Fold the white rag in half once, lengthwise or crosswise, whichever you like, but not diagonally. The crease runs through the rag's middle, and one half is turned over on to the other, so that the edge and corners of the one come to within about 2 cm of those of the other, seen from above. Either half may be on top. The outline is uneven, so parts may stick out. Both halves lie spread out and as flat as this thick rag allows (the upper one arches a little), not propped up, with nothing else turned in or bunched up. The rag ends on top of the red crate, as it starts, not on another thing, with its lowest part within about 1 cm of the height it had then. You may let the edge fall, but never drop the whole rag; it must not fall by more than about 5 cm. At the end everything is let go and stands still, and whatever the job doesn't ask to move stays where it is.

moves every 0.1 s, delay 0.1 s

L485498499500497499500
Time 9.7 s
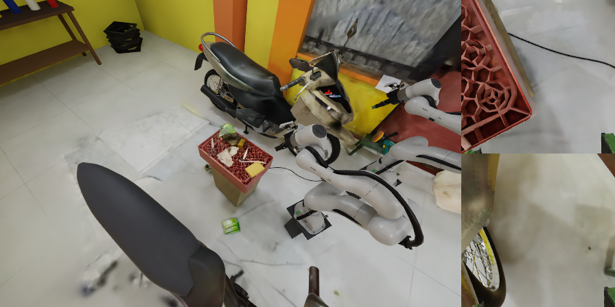C555 R777722522478586545590500545088e830683380 L584725428479588542589500546088e666681304

L470496497500493497500
L460494497499492496500
L476496500499496498500
L478496499499495498500
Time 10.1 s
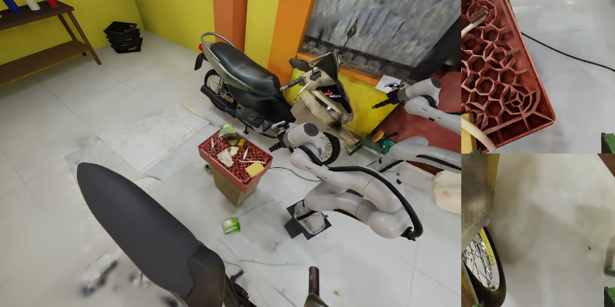C555 R777722522478586545590500545088e830683380 L573723427479589540585496553088e664675310

L472497496500493497500
L461496496499492497500
L476497500499496498500
L478498500499495498500
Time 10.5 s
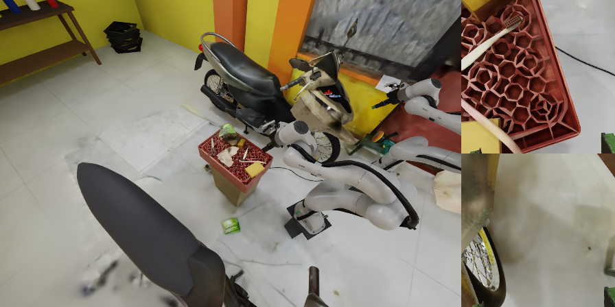C555 R777722522478586545590500545088e830683380 L561722426479590537579494561088e660669317

L472498496500493497500
L461499496499492496500
L476499500500496498500
L479499500500496498500
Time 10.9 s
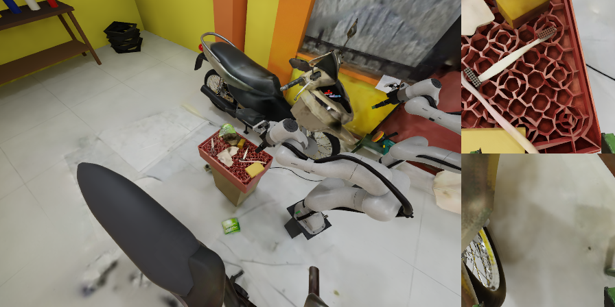C555 R777722522478586545590500545088e830683380 L549722425479592534573491568088e654663324

L473500497500493497500
L461501496499492496500
L476501501499496498500
L479501500500496498500
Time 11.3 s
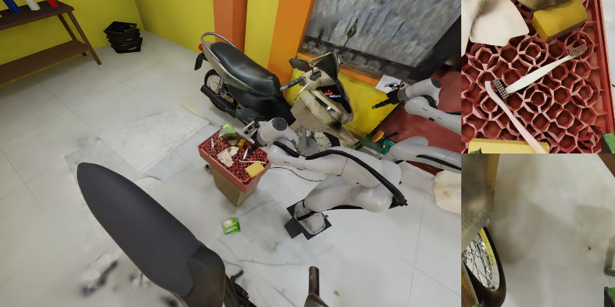C555 R777722522478586545590500545088e830683380 L538723424480593532566489574088e648659331

L475502497501493497500
L462505496500492496500
L475503501499495498500
L478502500499495498500
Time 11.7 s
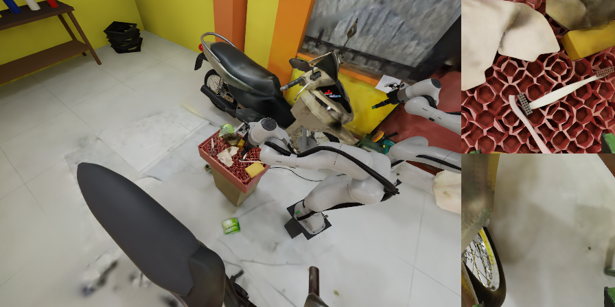C555 R777722522478586545590500545088e830683380 L527724423480593530559487580088e641657339

L474503497500493497500
L465507496500493496500
L475505501500496497500
L483502501500497498500
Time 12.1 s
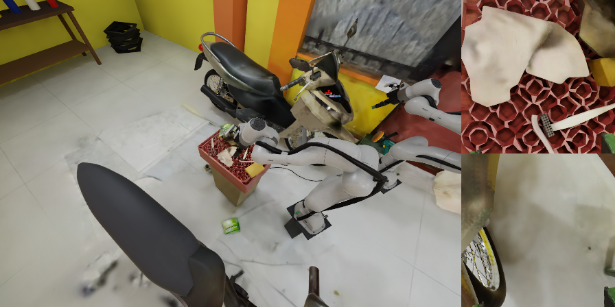C555 R777722522478586545590500545088e830683380 L515726422481594528550485585088e634655346

L485501498500496498500
L482504498500496498500
L485504500499497498500
L489502500
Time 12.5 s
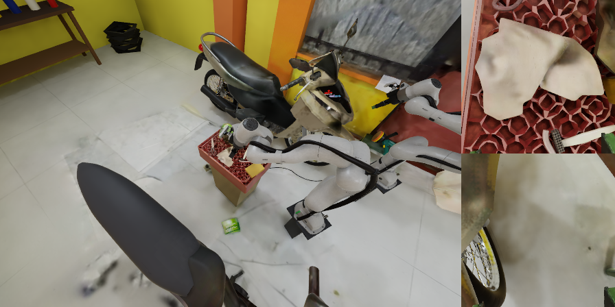C555 R777722522478586545590500545088e830683380 L509728422482595527546484588088e629655351

L492501499500498499500
L493501499
L493501499500498499500
L492501500
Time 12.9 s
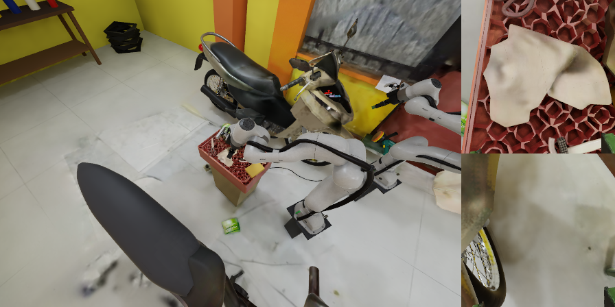C555 R777722522478586545590500545088e830683380 L506728421482595526543484589088e626655354

L492502500500498498500
L495501500
L498499500
hold
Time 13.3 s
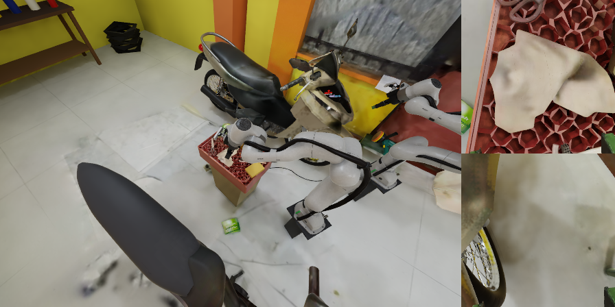C555 R777722522478586545590500545088e830683380 L503729421483595526541483590088e624656356

hold
hold
L494512496504501495500
L487524491509502491500
L482526489509502491500
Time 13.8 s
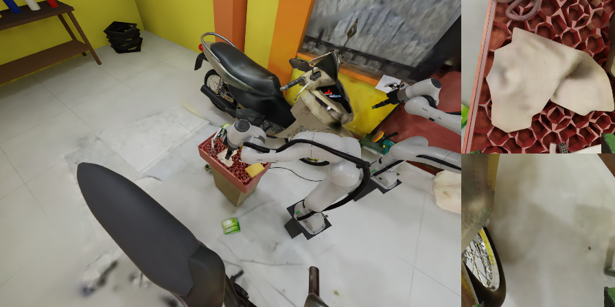C555 R777722522478586545590500545088e830683380 L502732420488595529541478589088e622656358

L485524494509502491500
L489523497510502489500
L488521493508501491500
L489524495508502491500
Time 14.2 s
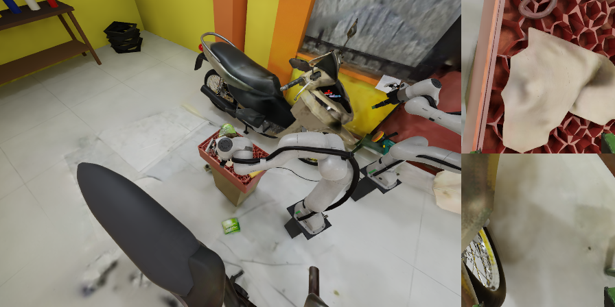C555 R777722522478586545590500545088e830683380 L497743416502591542538460584088e611660366

L493524500510502488500
L492522495508501491500
L492523497508501492500
L500521505510502489500
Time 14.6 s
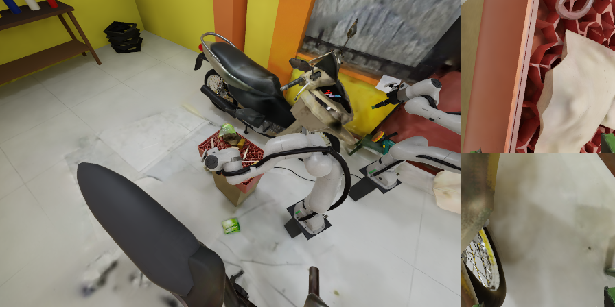C555 R777722522478586545590500545088e830683380 L494753415516584552533446578088e599666372

L498530498508502491500
L494529498502501498500
L500513505
L502514501
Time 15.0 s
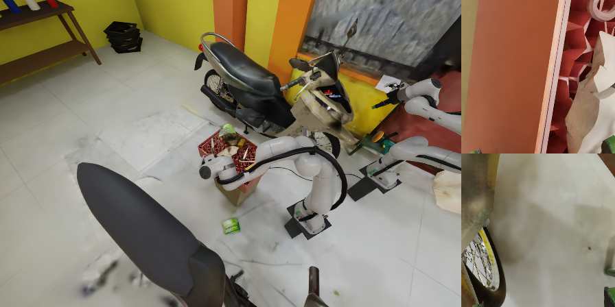C555 R777722522478586545590500545088e830683380 L493762416524578558529437572088e591672374

L500512496
L498508495
L497507488502500499500
L496507481504500498500
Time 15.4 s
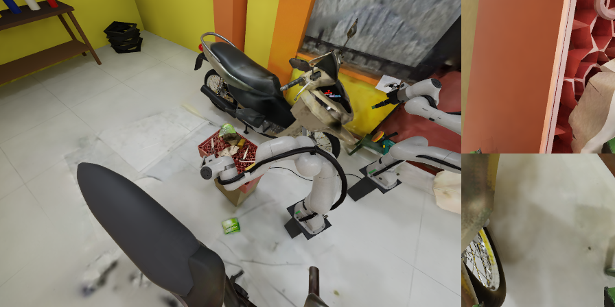C555 R777722522478586545590500545088e830683380 L494764415523577559529436572088e591672374

L497507485503500498500
L497506489502500499500
L498505493502500499500
L497505488504500498500
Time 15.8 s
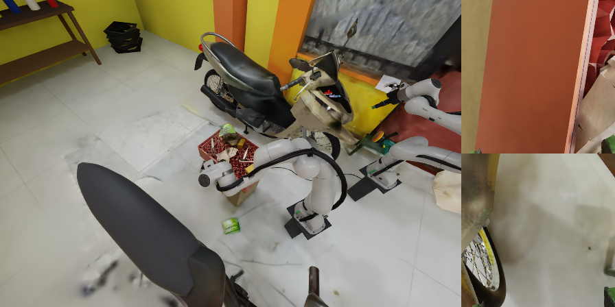C555 R777722522478586545590500545088e830683380 L493765410525573563527432568088e588673373

L497504491
L498504495
L498503495501500500500
L498504492502500499500
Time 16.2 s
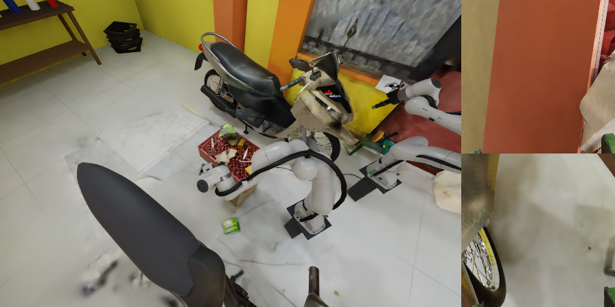C555 R777722522478586545590500545088e830683380 L492765407526571566526429566088e586675371

L498504490
L498504492502500499500
L499503496
L499503497
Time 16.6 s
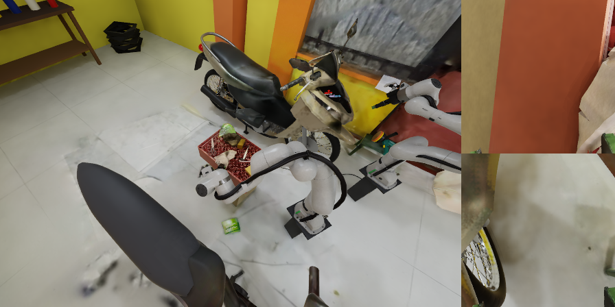C555 R777722522478586545590500545088e830683380 L491766404527568568525427563088e584676370

L499503499
L499503499
L500503499
L500503499
L500502499
L500502499
L500502499
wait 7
L500489500502500499500
L500477500505500498500
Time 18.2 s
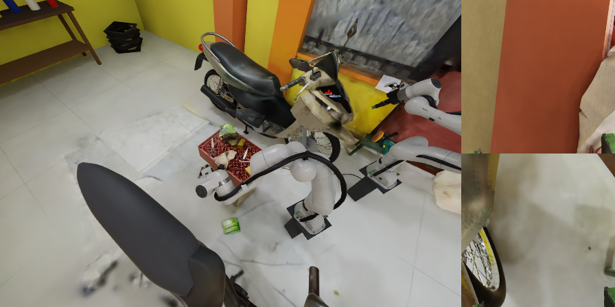C555 R777722522478586545590500545088e830683380 L491766404527568568525426563088e583676369

L499471504511500495500
L498474508516500494500
L492487521515500495492
L488494529511500497492
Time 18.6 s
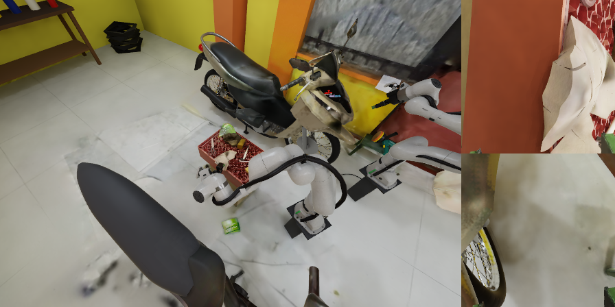C555 R777722522478586545590500545088e830683380 L491758406531555578519416551087e581678367

L489493531507500498494
L492492521506500498500
L494492510507500497490
L494493508508500497490
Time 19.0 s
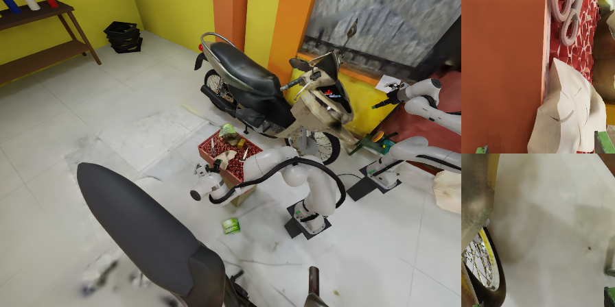C555 R777722522478586545590500545088e830683380 L487758416533546583516411543080e576684367

L495493503505500498480
L498492499502500500488
L499488497501501500481
L500488496501501500488
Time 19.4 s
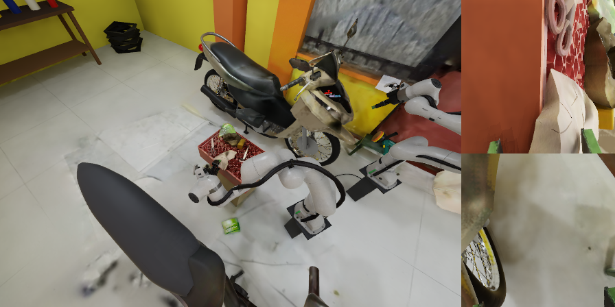C555 R777722522478586545590500545088e830683380 L485757416534541585515409538061e573687366

L499488497501500500480
L499487497501500500488
L500488498501500500480
L500490498500500500487
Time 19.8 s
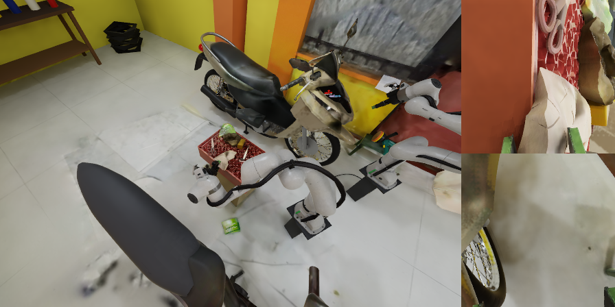C555 R777722522478586545590500545088e830683380 L485755415534541585515409538042e573686365

L500494499500500500480
L500495499501501500487
L500496498501501500470
L500497498501500500476
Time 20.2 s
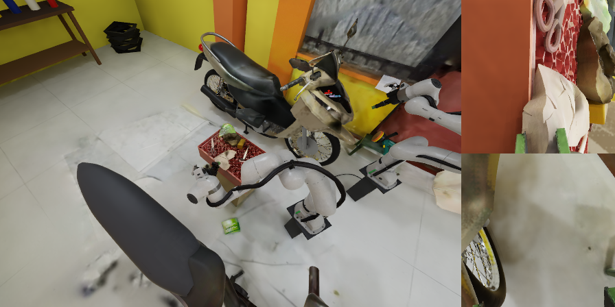C555 R777722522478586545590500545088e830683380 L485754414534541585515409538022e573686365

L500496500501500500480
L500496501501500500483
L500496501501500500483
L500496501501500500483
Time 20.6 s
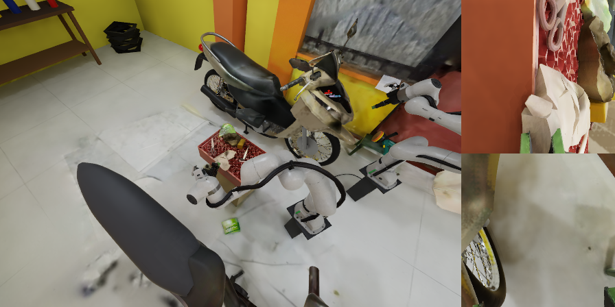C555 R777722522478586545590500545088e830683380 L484754413534541585514409538017e573687365

L500495501
L501496501
L501497500
hold
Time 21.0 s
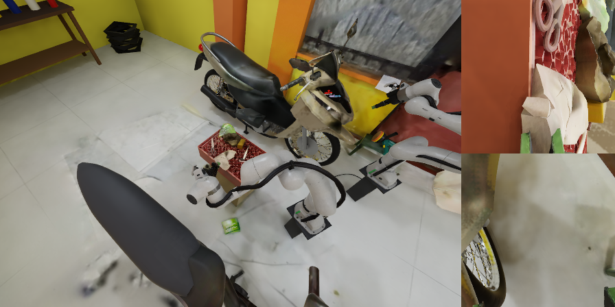C555 R777722522478586545590500545088e830683380 L484754413534541585515409538017e573687365

hold
hold
hold
hold
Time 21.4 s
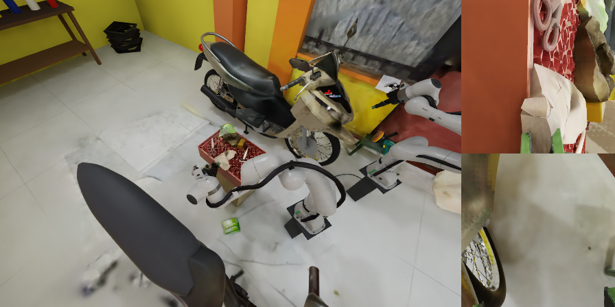C555 R777722522478586545590500545088e830683380 L484753413534540585514408538017e573686365

L500501502492500503490
L501503503485500506490
L502500504480500508490
L502501502482500507490
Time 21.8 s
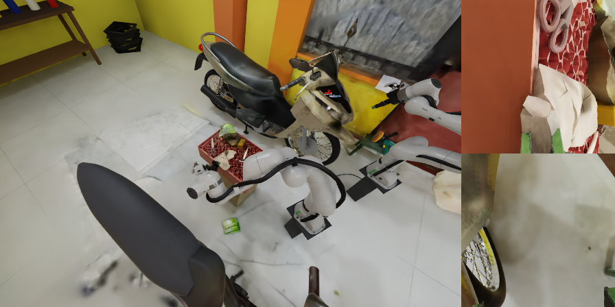C555 R777722522478586545590500545088e830683380 L484753414531553578520415550016e576683368

L500502499482500507490
L500501499482500507490
L501501500481500507490
L501502500482500507490
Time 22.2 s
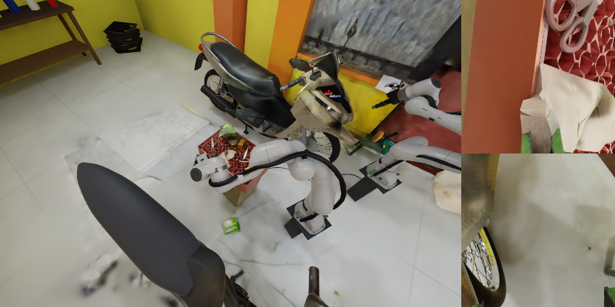C555 R777722522478586545590500545088e830683380 L485752415525574562528433569016e585676372

L500502500482500507490
L500501499481500507490
L500501499481500507490
L500501500481499507490
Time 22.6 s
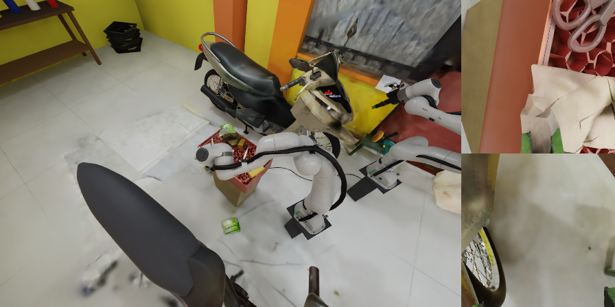C555 R777722522478586545590500545088e830683380 L485751415517590541533456583016e592671376

L500501500481499507490
L500501500481500508490
L499501500481500508490
L499501500481500507490
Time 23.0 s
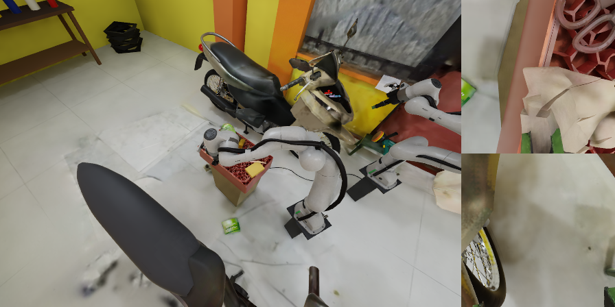C555 R777722522478586545590500545088e830683380 L486749417507598517536482591016e598669380

L500500502481500507490
L500498503481500507490
L500498504481500507490
L500497505481500507490
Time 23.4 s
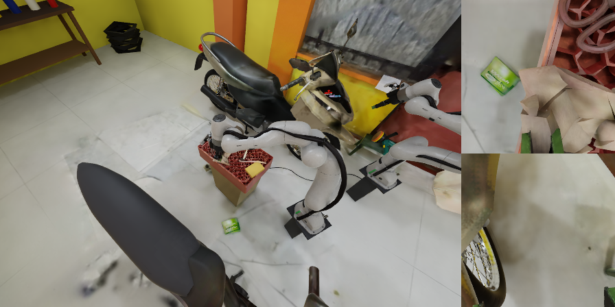C555 R777722522478586545590500545088e830683380 L487747418496599491537510592016e602668385

L501496507481499507490
L503495510481499507490
L503496512481500507490
L503497513482500507490
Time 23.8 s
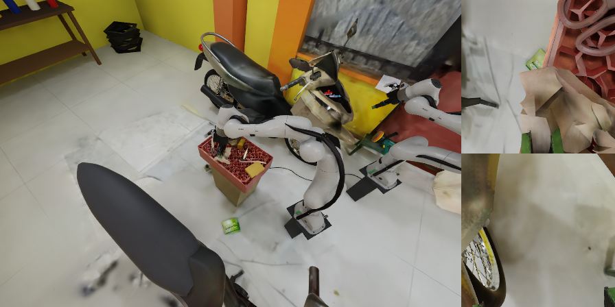C555 R777722522478586545590500545088e830683380 L488745422486593465534538586016e605671392

L505500515488500505490
L506501518493500503490
L506505516499500500490
L504508515
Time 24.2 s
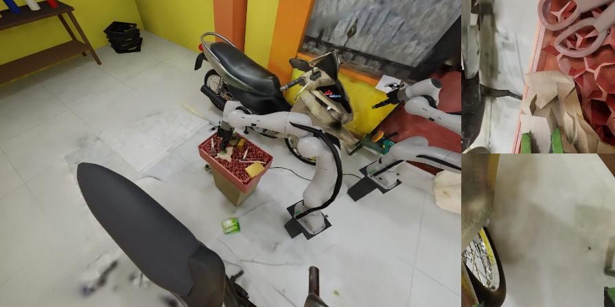C555 R777722522478586545590500545088e830683380 L491744428481585451532553579016e606674399

L502507509502500499520
L501506505501500499521
L501506503501499499522
L500505501500500500514
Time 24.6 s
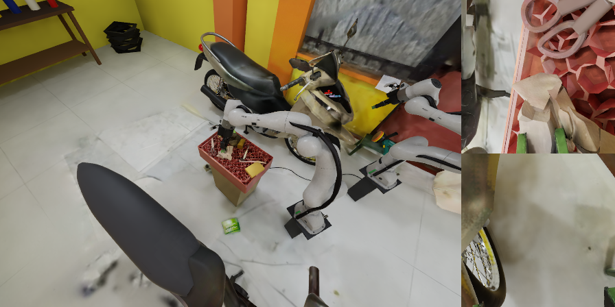C555 R777722522478586545590500545088e830683380 L492745431481586452532551580026e606675400

L498501501500500501505
hold
hold
hold
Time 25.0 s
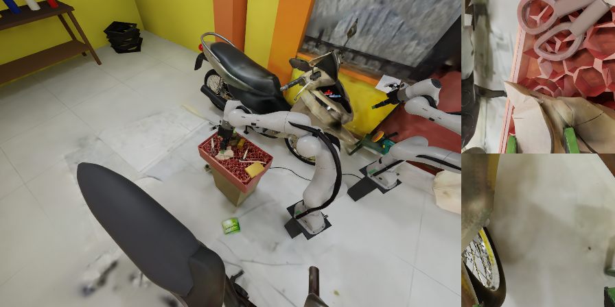C555 R777722522478586545590500545088e830683380 L492746431481586452532551580036e606675400

hold
hold
hold
hold
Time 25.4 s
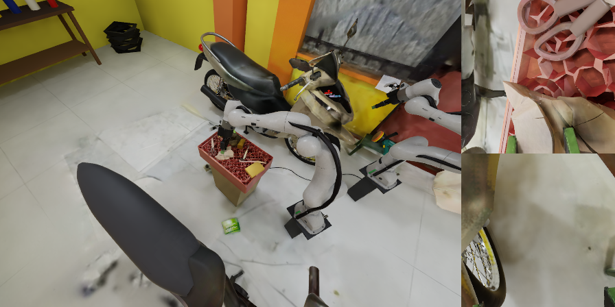C555 R777722522478586545590500545088e830683380 L492746431481586452531551580036e606675400

L503495507504500498500
L505491515507500497500
L507493516508500496500
L506500512507500497500
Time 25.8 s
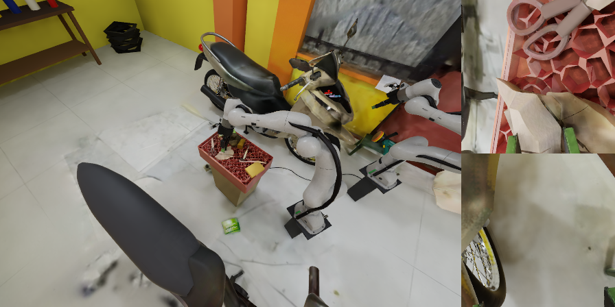C555 R777722522478586545590500545088e830683380 L493744435483589458532546583036e605675399

L504509508506500497500
L502510505506501498500
L502509503505501498500
L502506503503500499500
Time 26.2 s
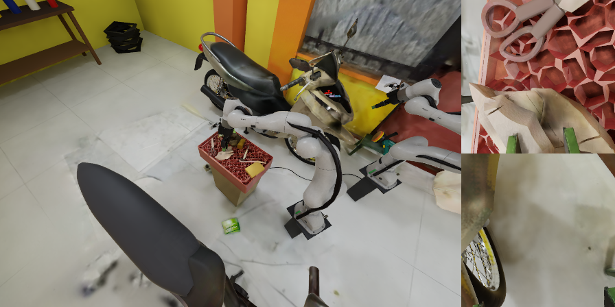C555 R777722522478586545590500545088e830683380 L494747438486593465534538586036e605675398

L501504503503500499500
L501506503503500499500
L501508502504500498500
L501507502504501498500
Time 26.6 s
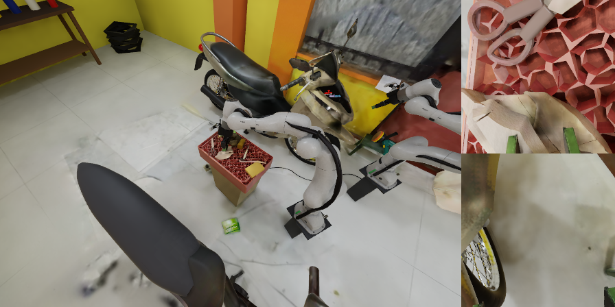C555 R777722522478586545590500545088e830683380 L494749439488594468534534588036e605674398

L501504502503501499500
L501503501
L502503501
L502502501
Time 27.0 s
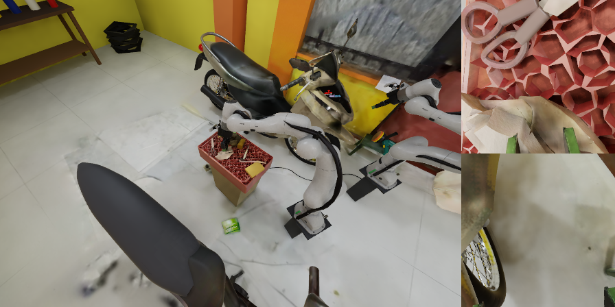C555 R777722522478586545590500545088e830683380 L494750439488595471535531588036e605673396

L501502501
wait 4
L502483499505500502500
L504466498511501504500
L513452492514501505515
L520454487513501505515
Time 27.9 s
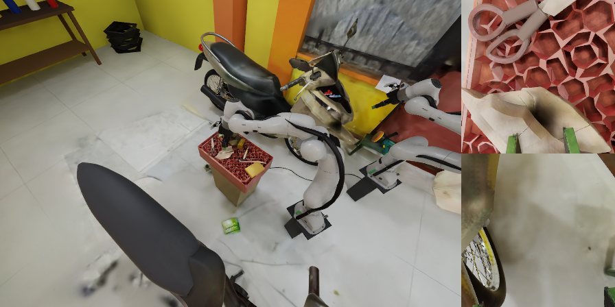C555 R777722522478586545590500545088e830683380 L496742439485597481535523591037e609668390

L523460487512501506528
L524459487512502506519
L514475489507501504515
L504492495501500502510
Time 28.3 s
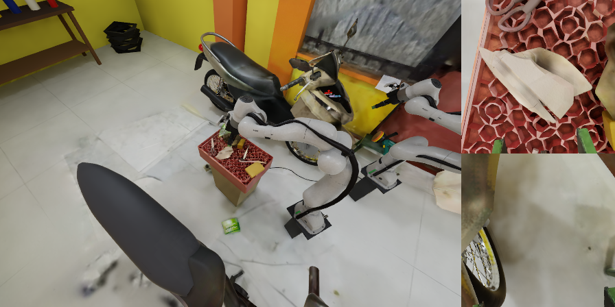C555 R777722522478586545590500545088e830683380 L505725434479598500535508593061e619658370

L495504503
L496499503
L498493497
L499495496
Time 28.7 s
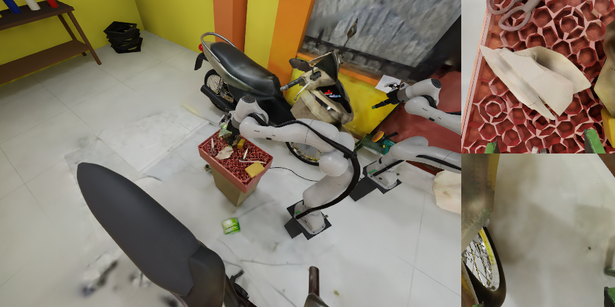C555 R777722522478586545590500545088e830683380 L505725435478597499535509593066e620657368

L499499500
hold
hold
hold
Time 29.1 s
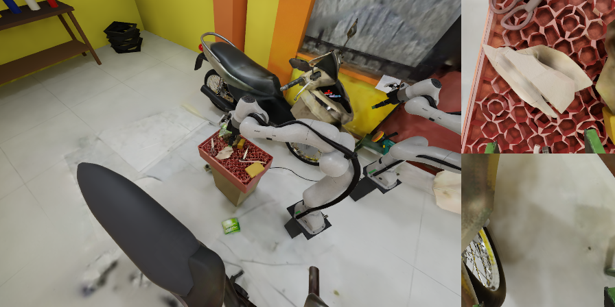C555 R777722522478586545590500545088e830683380 L505725434478597499535509593066e620657367

hold
hold
L496504502497493499493
L492509504494487497493
L489511508492485497488
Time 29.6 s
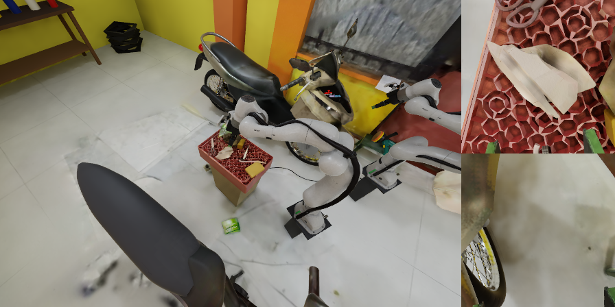C555 R777722522478586545590500545088e830683380 L504725434479598495529511595062e618658370

L490510510493485497494
L491508506493486497488
L490508506493486496493
L490510508493485497488
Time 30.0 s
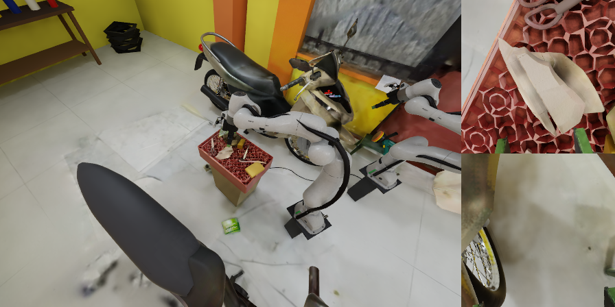C555 R777722522478586545590500545088e830683380 L500730437485597480508521597049e611665385

L490509508493485497493
L492507506494486497488
L492505505495489497493
L493504505496491498495
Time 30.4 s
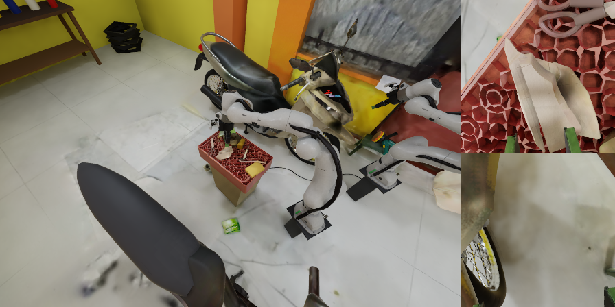C555 R777722522478586545590500545088e830683380 L497735439495595468489531594035e603675398

L497502504498495499500
L498502504499496499494
L497503503498494499494
L495504503497493498494
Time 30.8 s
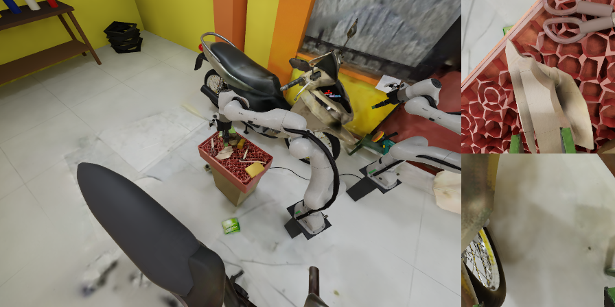C555 R777722522478586545590500545088e830683380 L496736440499593464480535592029e596683402

L494506505497493498500
L497502504498495499500
L499499503
L500499502
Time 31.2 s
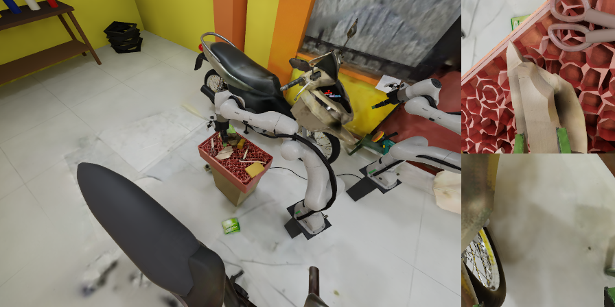C555 R777722522478586545590500545088e830683380 L494738441504592460474540588026e588693405

hold
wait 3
L501509499
L502517499
L502520498
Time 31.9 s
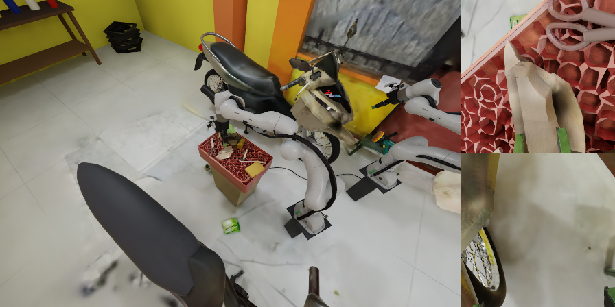C555 R777722522478586545590500545088e830683380 L494740441504592460474539588026e589693405

L501512499
L500507498
L500507497
L500509498
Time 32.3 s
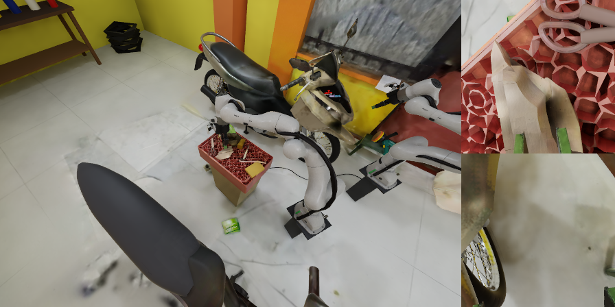C555 R777722522478586545590500545088e830683380 L495745441504592461474539588026e592690405

L500507498
L500506498
L500507498
L500507499
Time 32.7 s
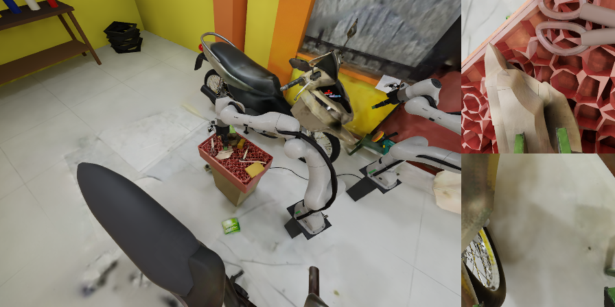C555 R777722522478586545590500545088e830683380 L495748440504592461474539588026e593689405

L499504499
hold
hold
hold
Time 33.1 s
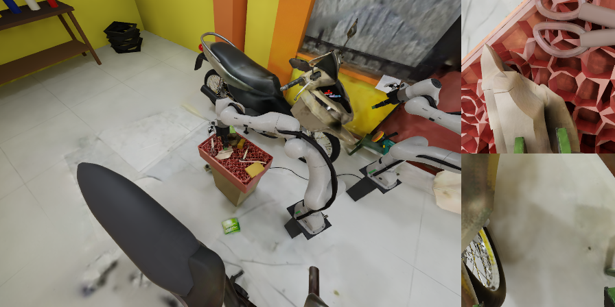C555 R777722522478586545590500545088e830683380 L495749440504592460474539588026e593688405

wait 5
L500500500500500500474
L500500500500500500474
L500500500500500500476
L500500500500500500486
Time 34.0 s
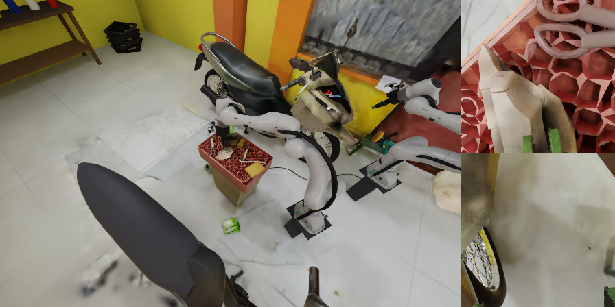C555 R777722522478586545590500545088e830683380 L495749440504592460474539588012e593688405

L500500500500500500490
L500500500500500500490
L500500500500500500490
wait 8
L500498502506501501490
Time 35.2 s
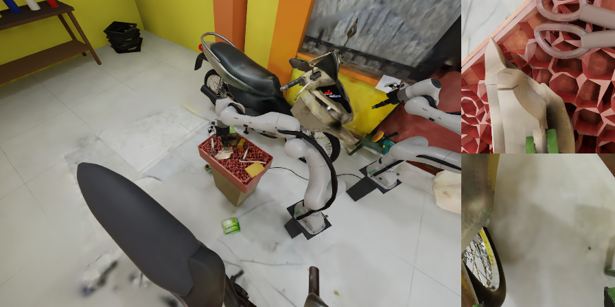C555 R777722522478586545590500545088e830683380 L495749440504592460474539588010e594687405

L499496503512501503491
L501496503514501503491
L501500504512501503491
L499506508507501502491
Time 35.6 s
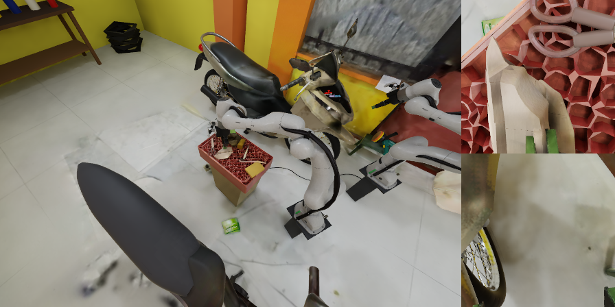C555 R777722522478586545590500545088e830683380 L494747441500597474473525593010e598680400

L499506507504500501490
L499502504
L499500502
hold
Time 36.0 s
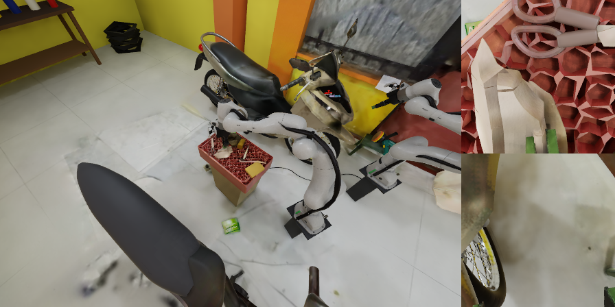C555 R777722522478586545590500545088e830683380 L494749443498598479474520594010e600678399

hold
hold
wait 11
L500500500500500500514
L500500500500500500510
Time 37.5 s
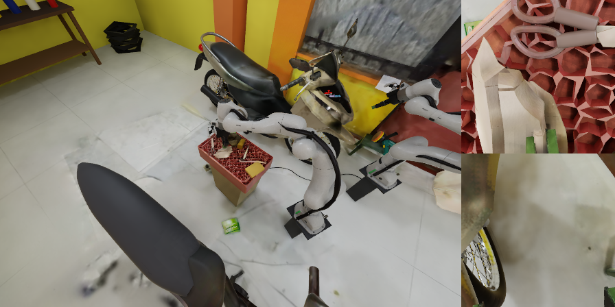C555 R777722522478586545590500545088e830683380 L494749443498598480473519594009e600678399

L500500500500500500510
hold
hold
hold
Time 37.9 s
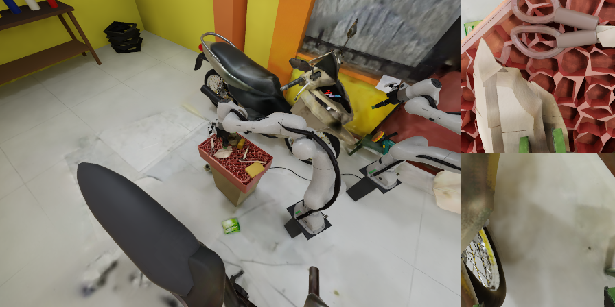C555 R777722522478586545590500545088e830683380 L494749443498598480473519594019e600678399

hold
hold
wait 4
L501484500502501503500
L501469500504501507500
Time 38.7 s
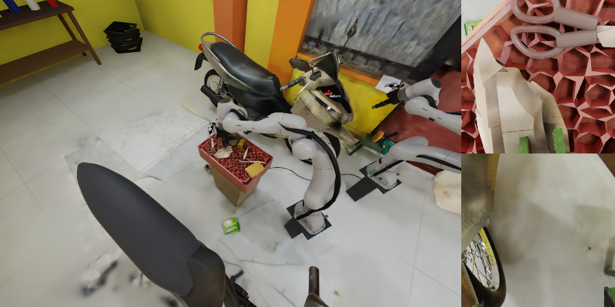C555 R777722522478586545590500545088e830683380 L494748443498598480473519595019e601677398

L506458497505501509522
L511462495504501508522
L512467496504501508540
L512466496504501508534
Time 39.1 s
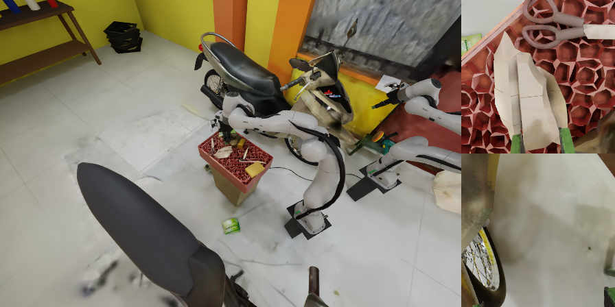C555 R777722522478586545590500545088e830683380 L496732443487598487473509596035e608668390

L508480496502501505525
L503496497500500501516
L498507501499500500507
L498503502
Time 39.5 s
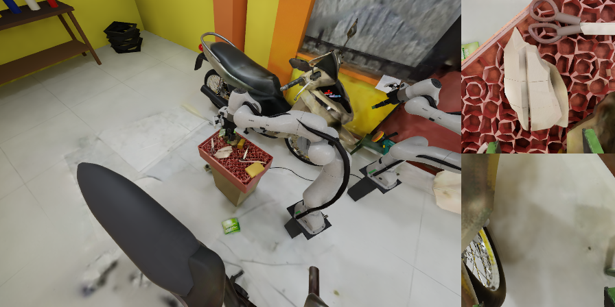C555 R777722522478586545590500545088e830683380 L499725442482598489473505596064e612664384

L500497500
hold
hold
hold
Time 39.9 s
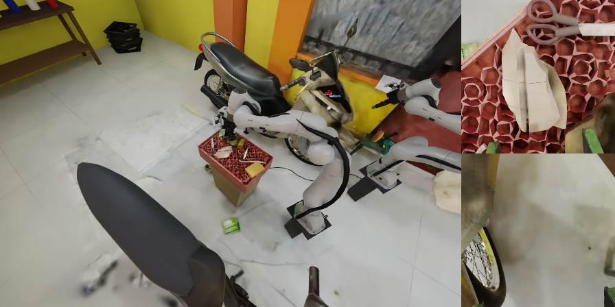C555 R777722522478586545590500545088e830683380 L498725442482598490473505596064e612664384

hold
hold
hold
hold
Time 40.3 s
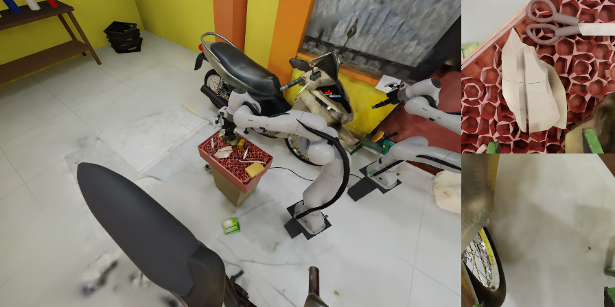C555 R777722522478586545590500545088e830683380 L498725442481598490474505596064e612664384

hold
hold
hold
hold
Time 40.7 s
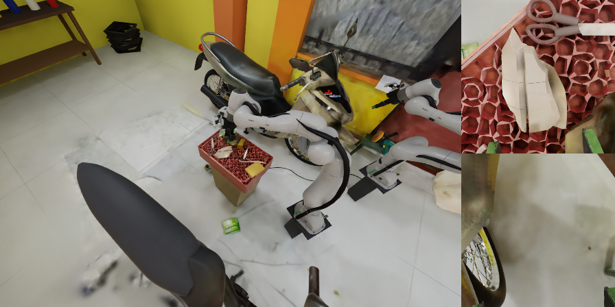C555 R777722522478586545590500545088e830683380 L498725442481598490474505596064e612664384

hold
hold
hold
hold
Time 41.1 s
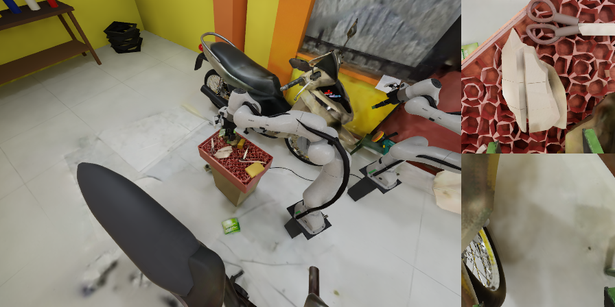C555 R777722522478586545590500545088e830683380 L498725442481598490474505596064e612664384

done
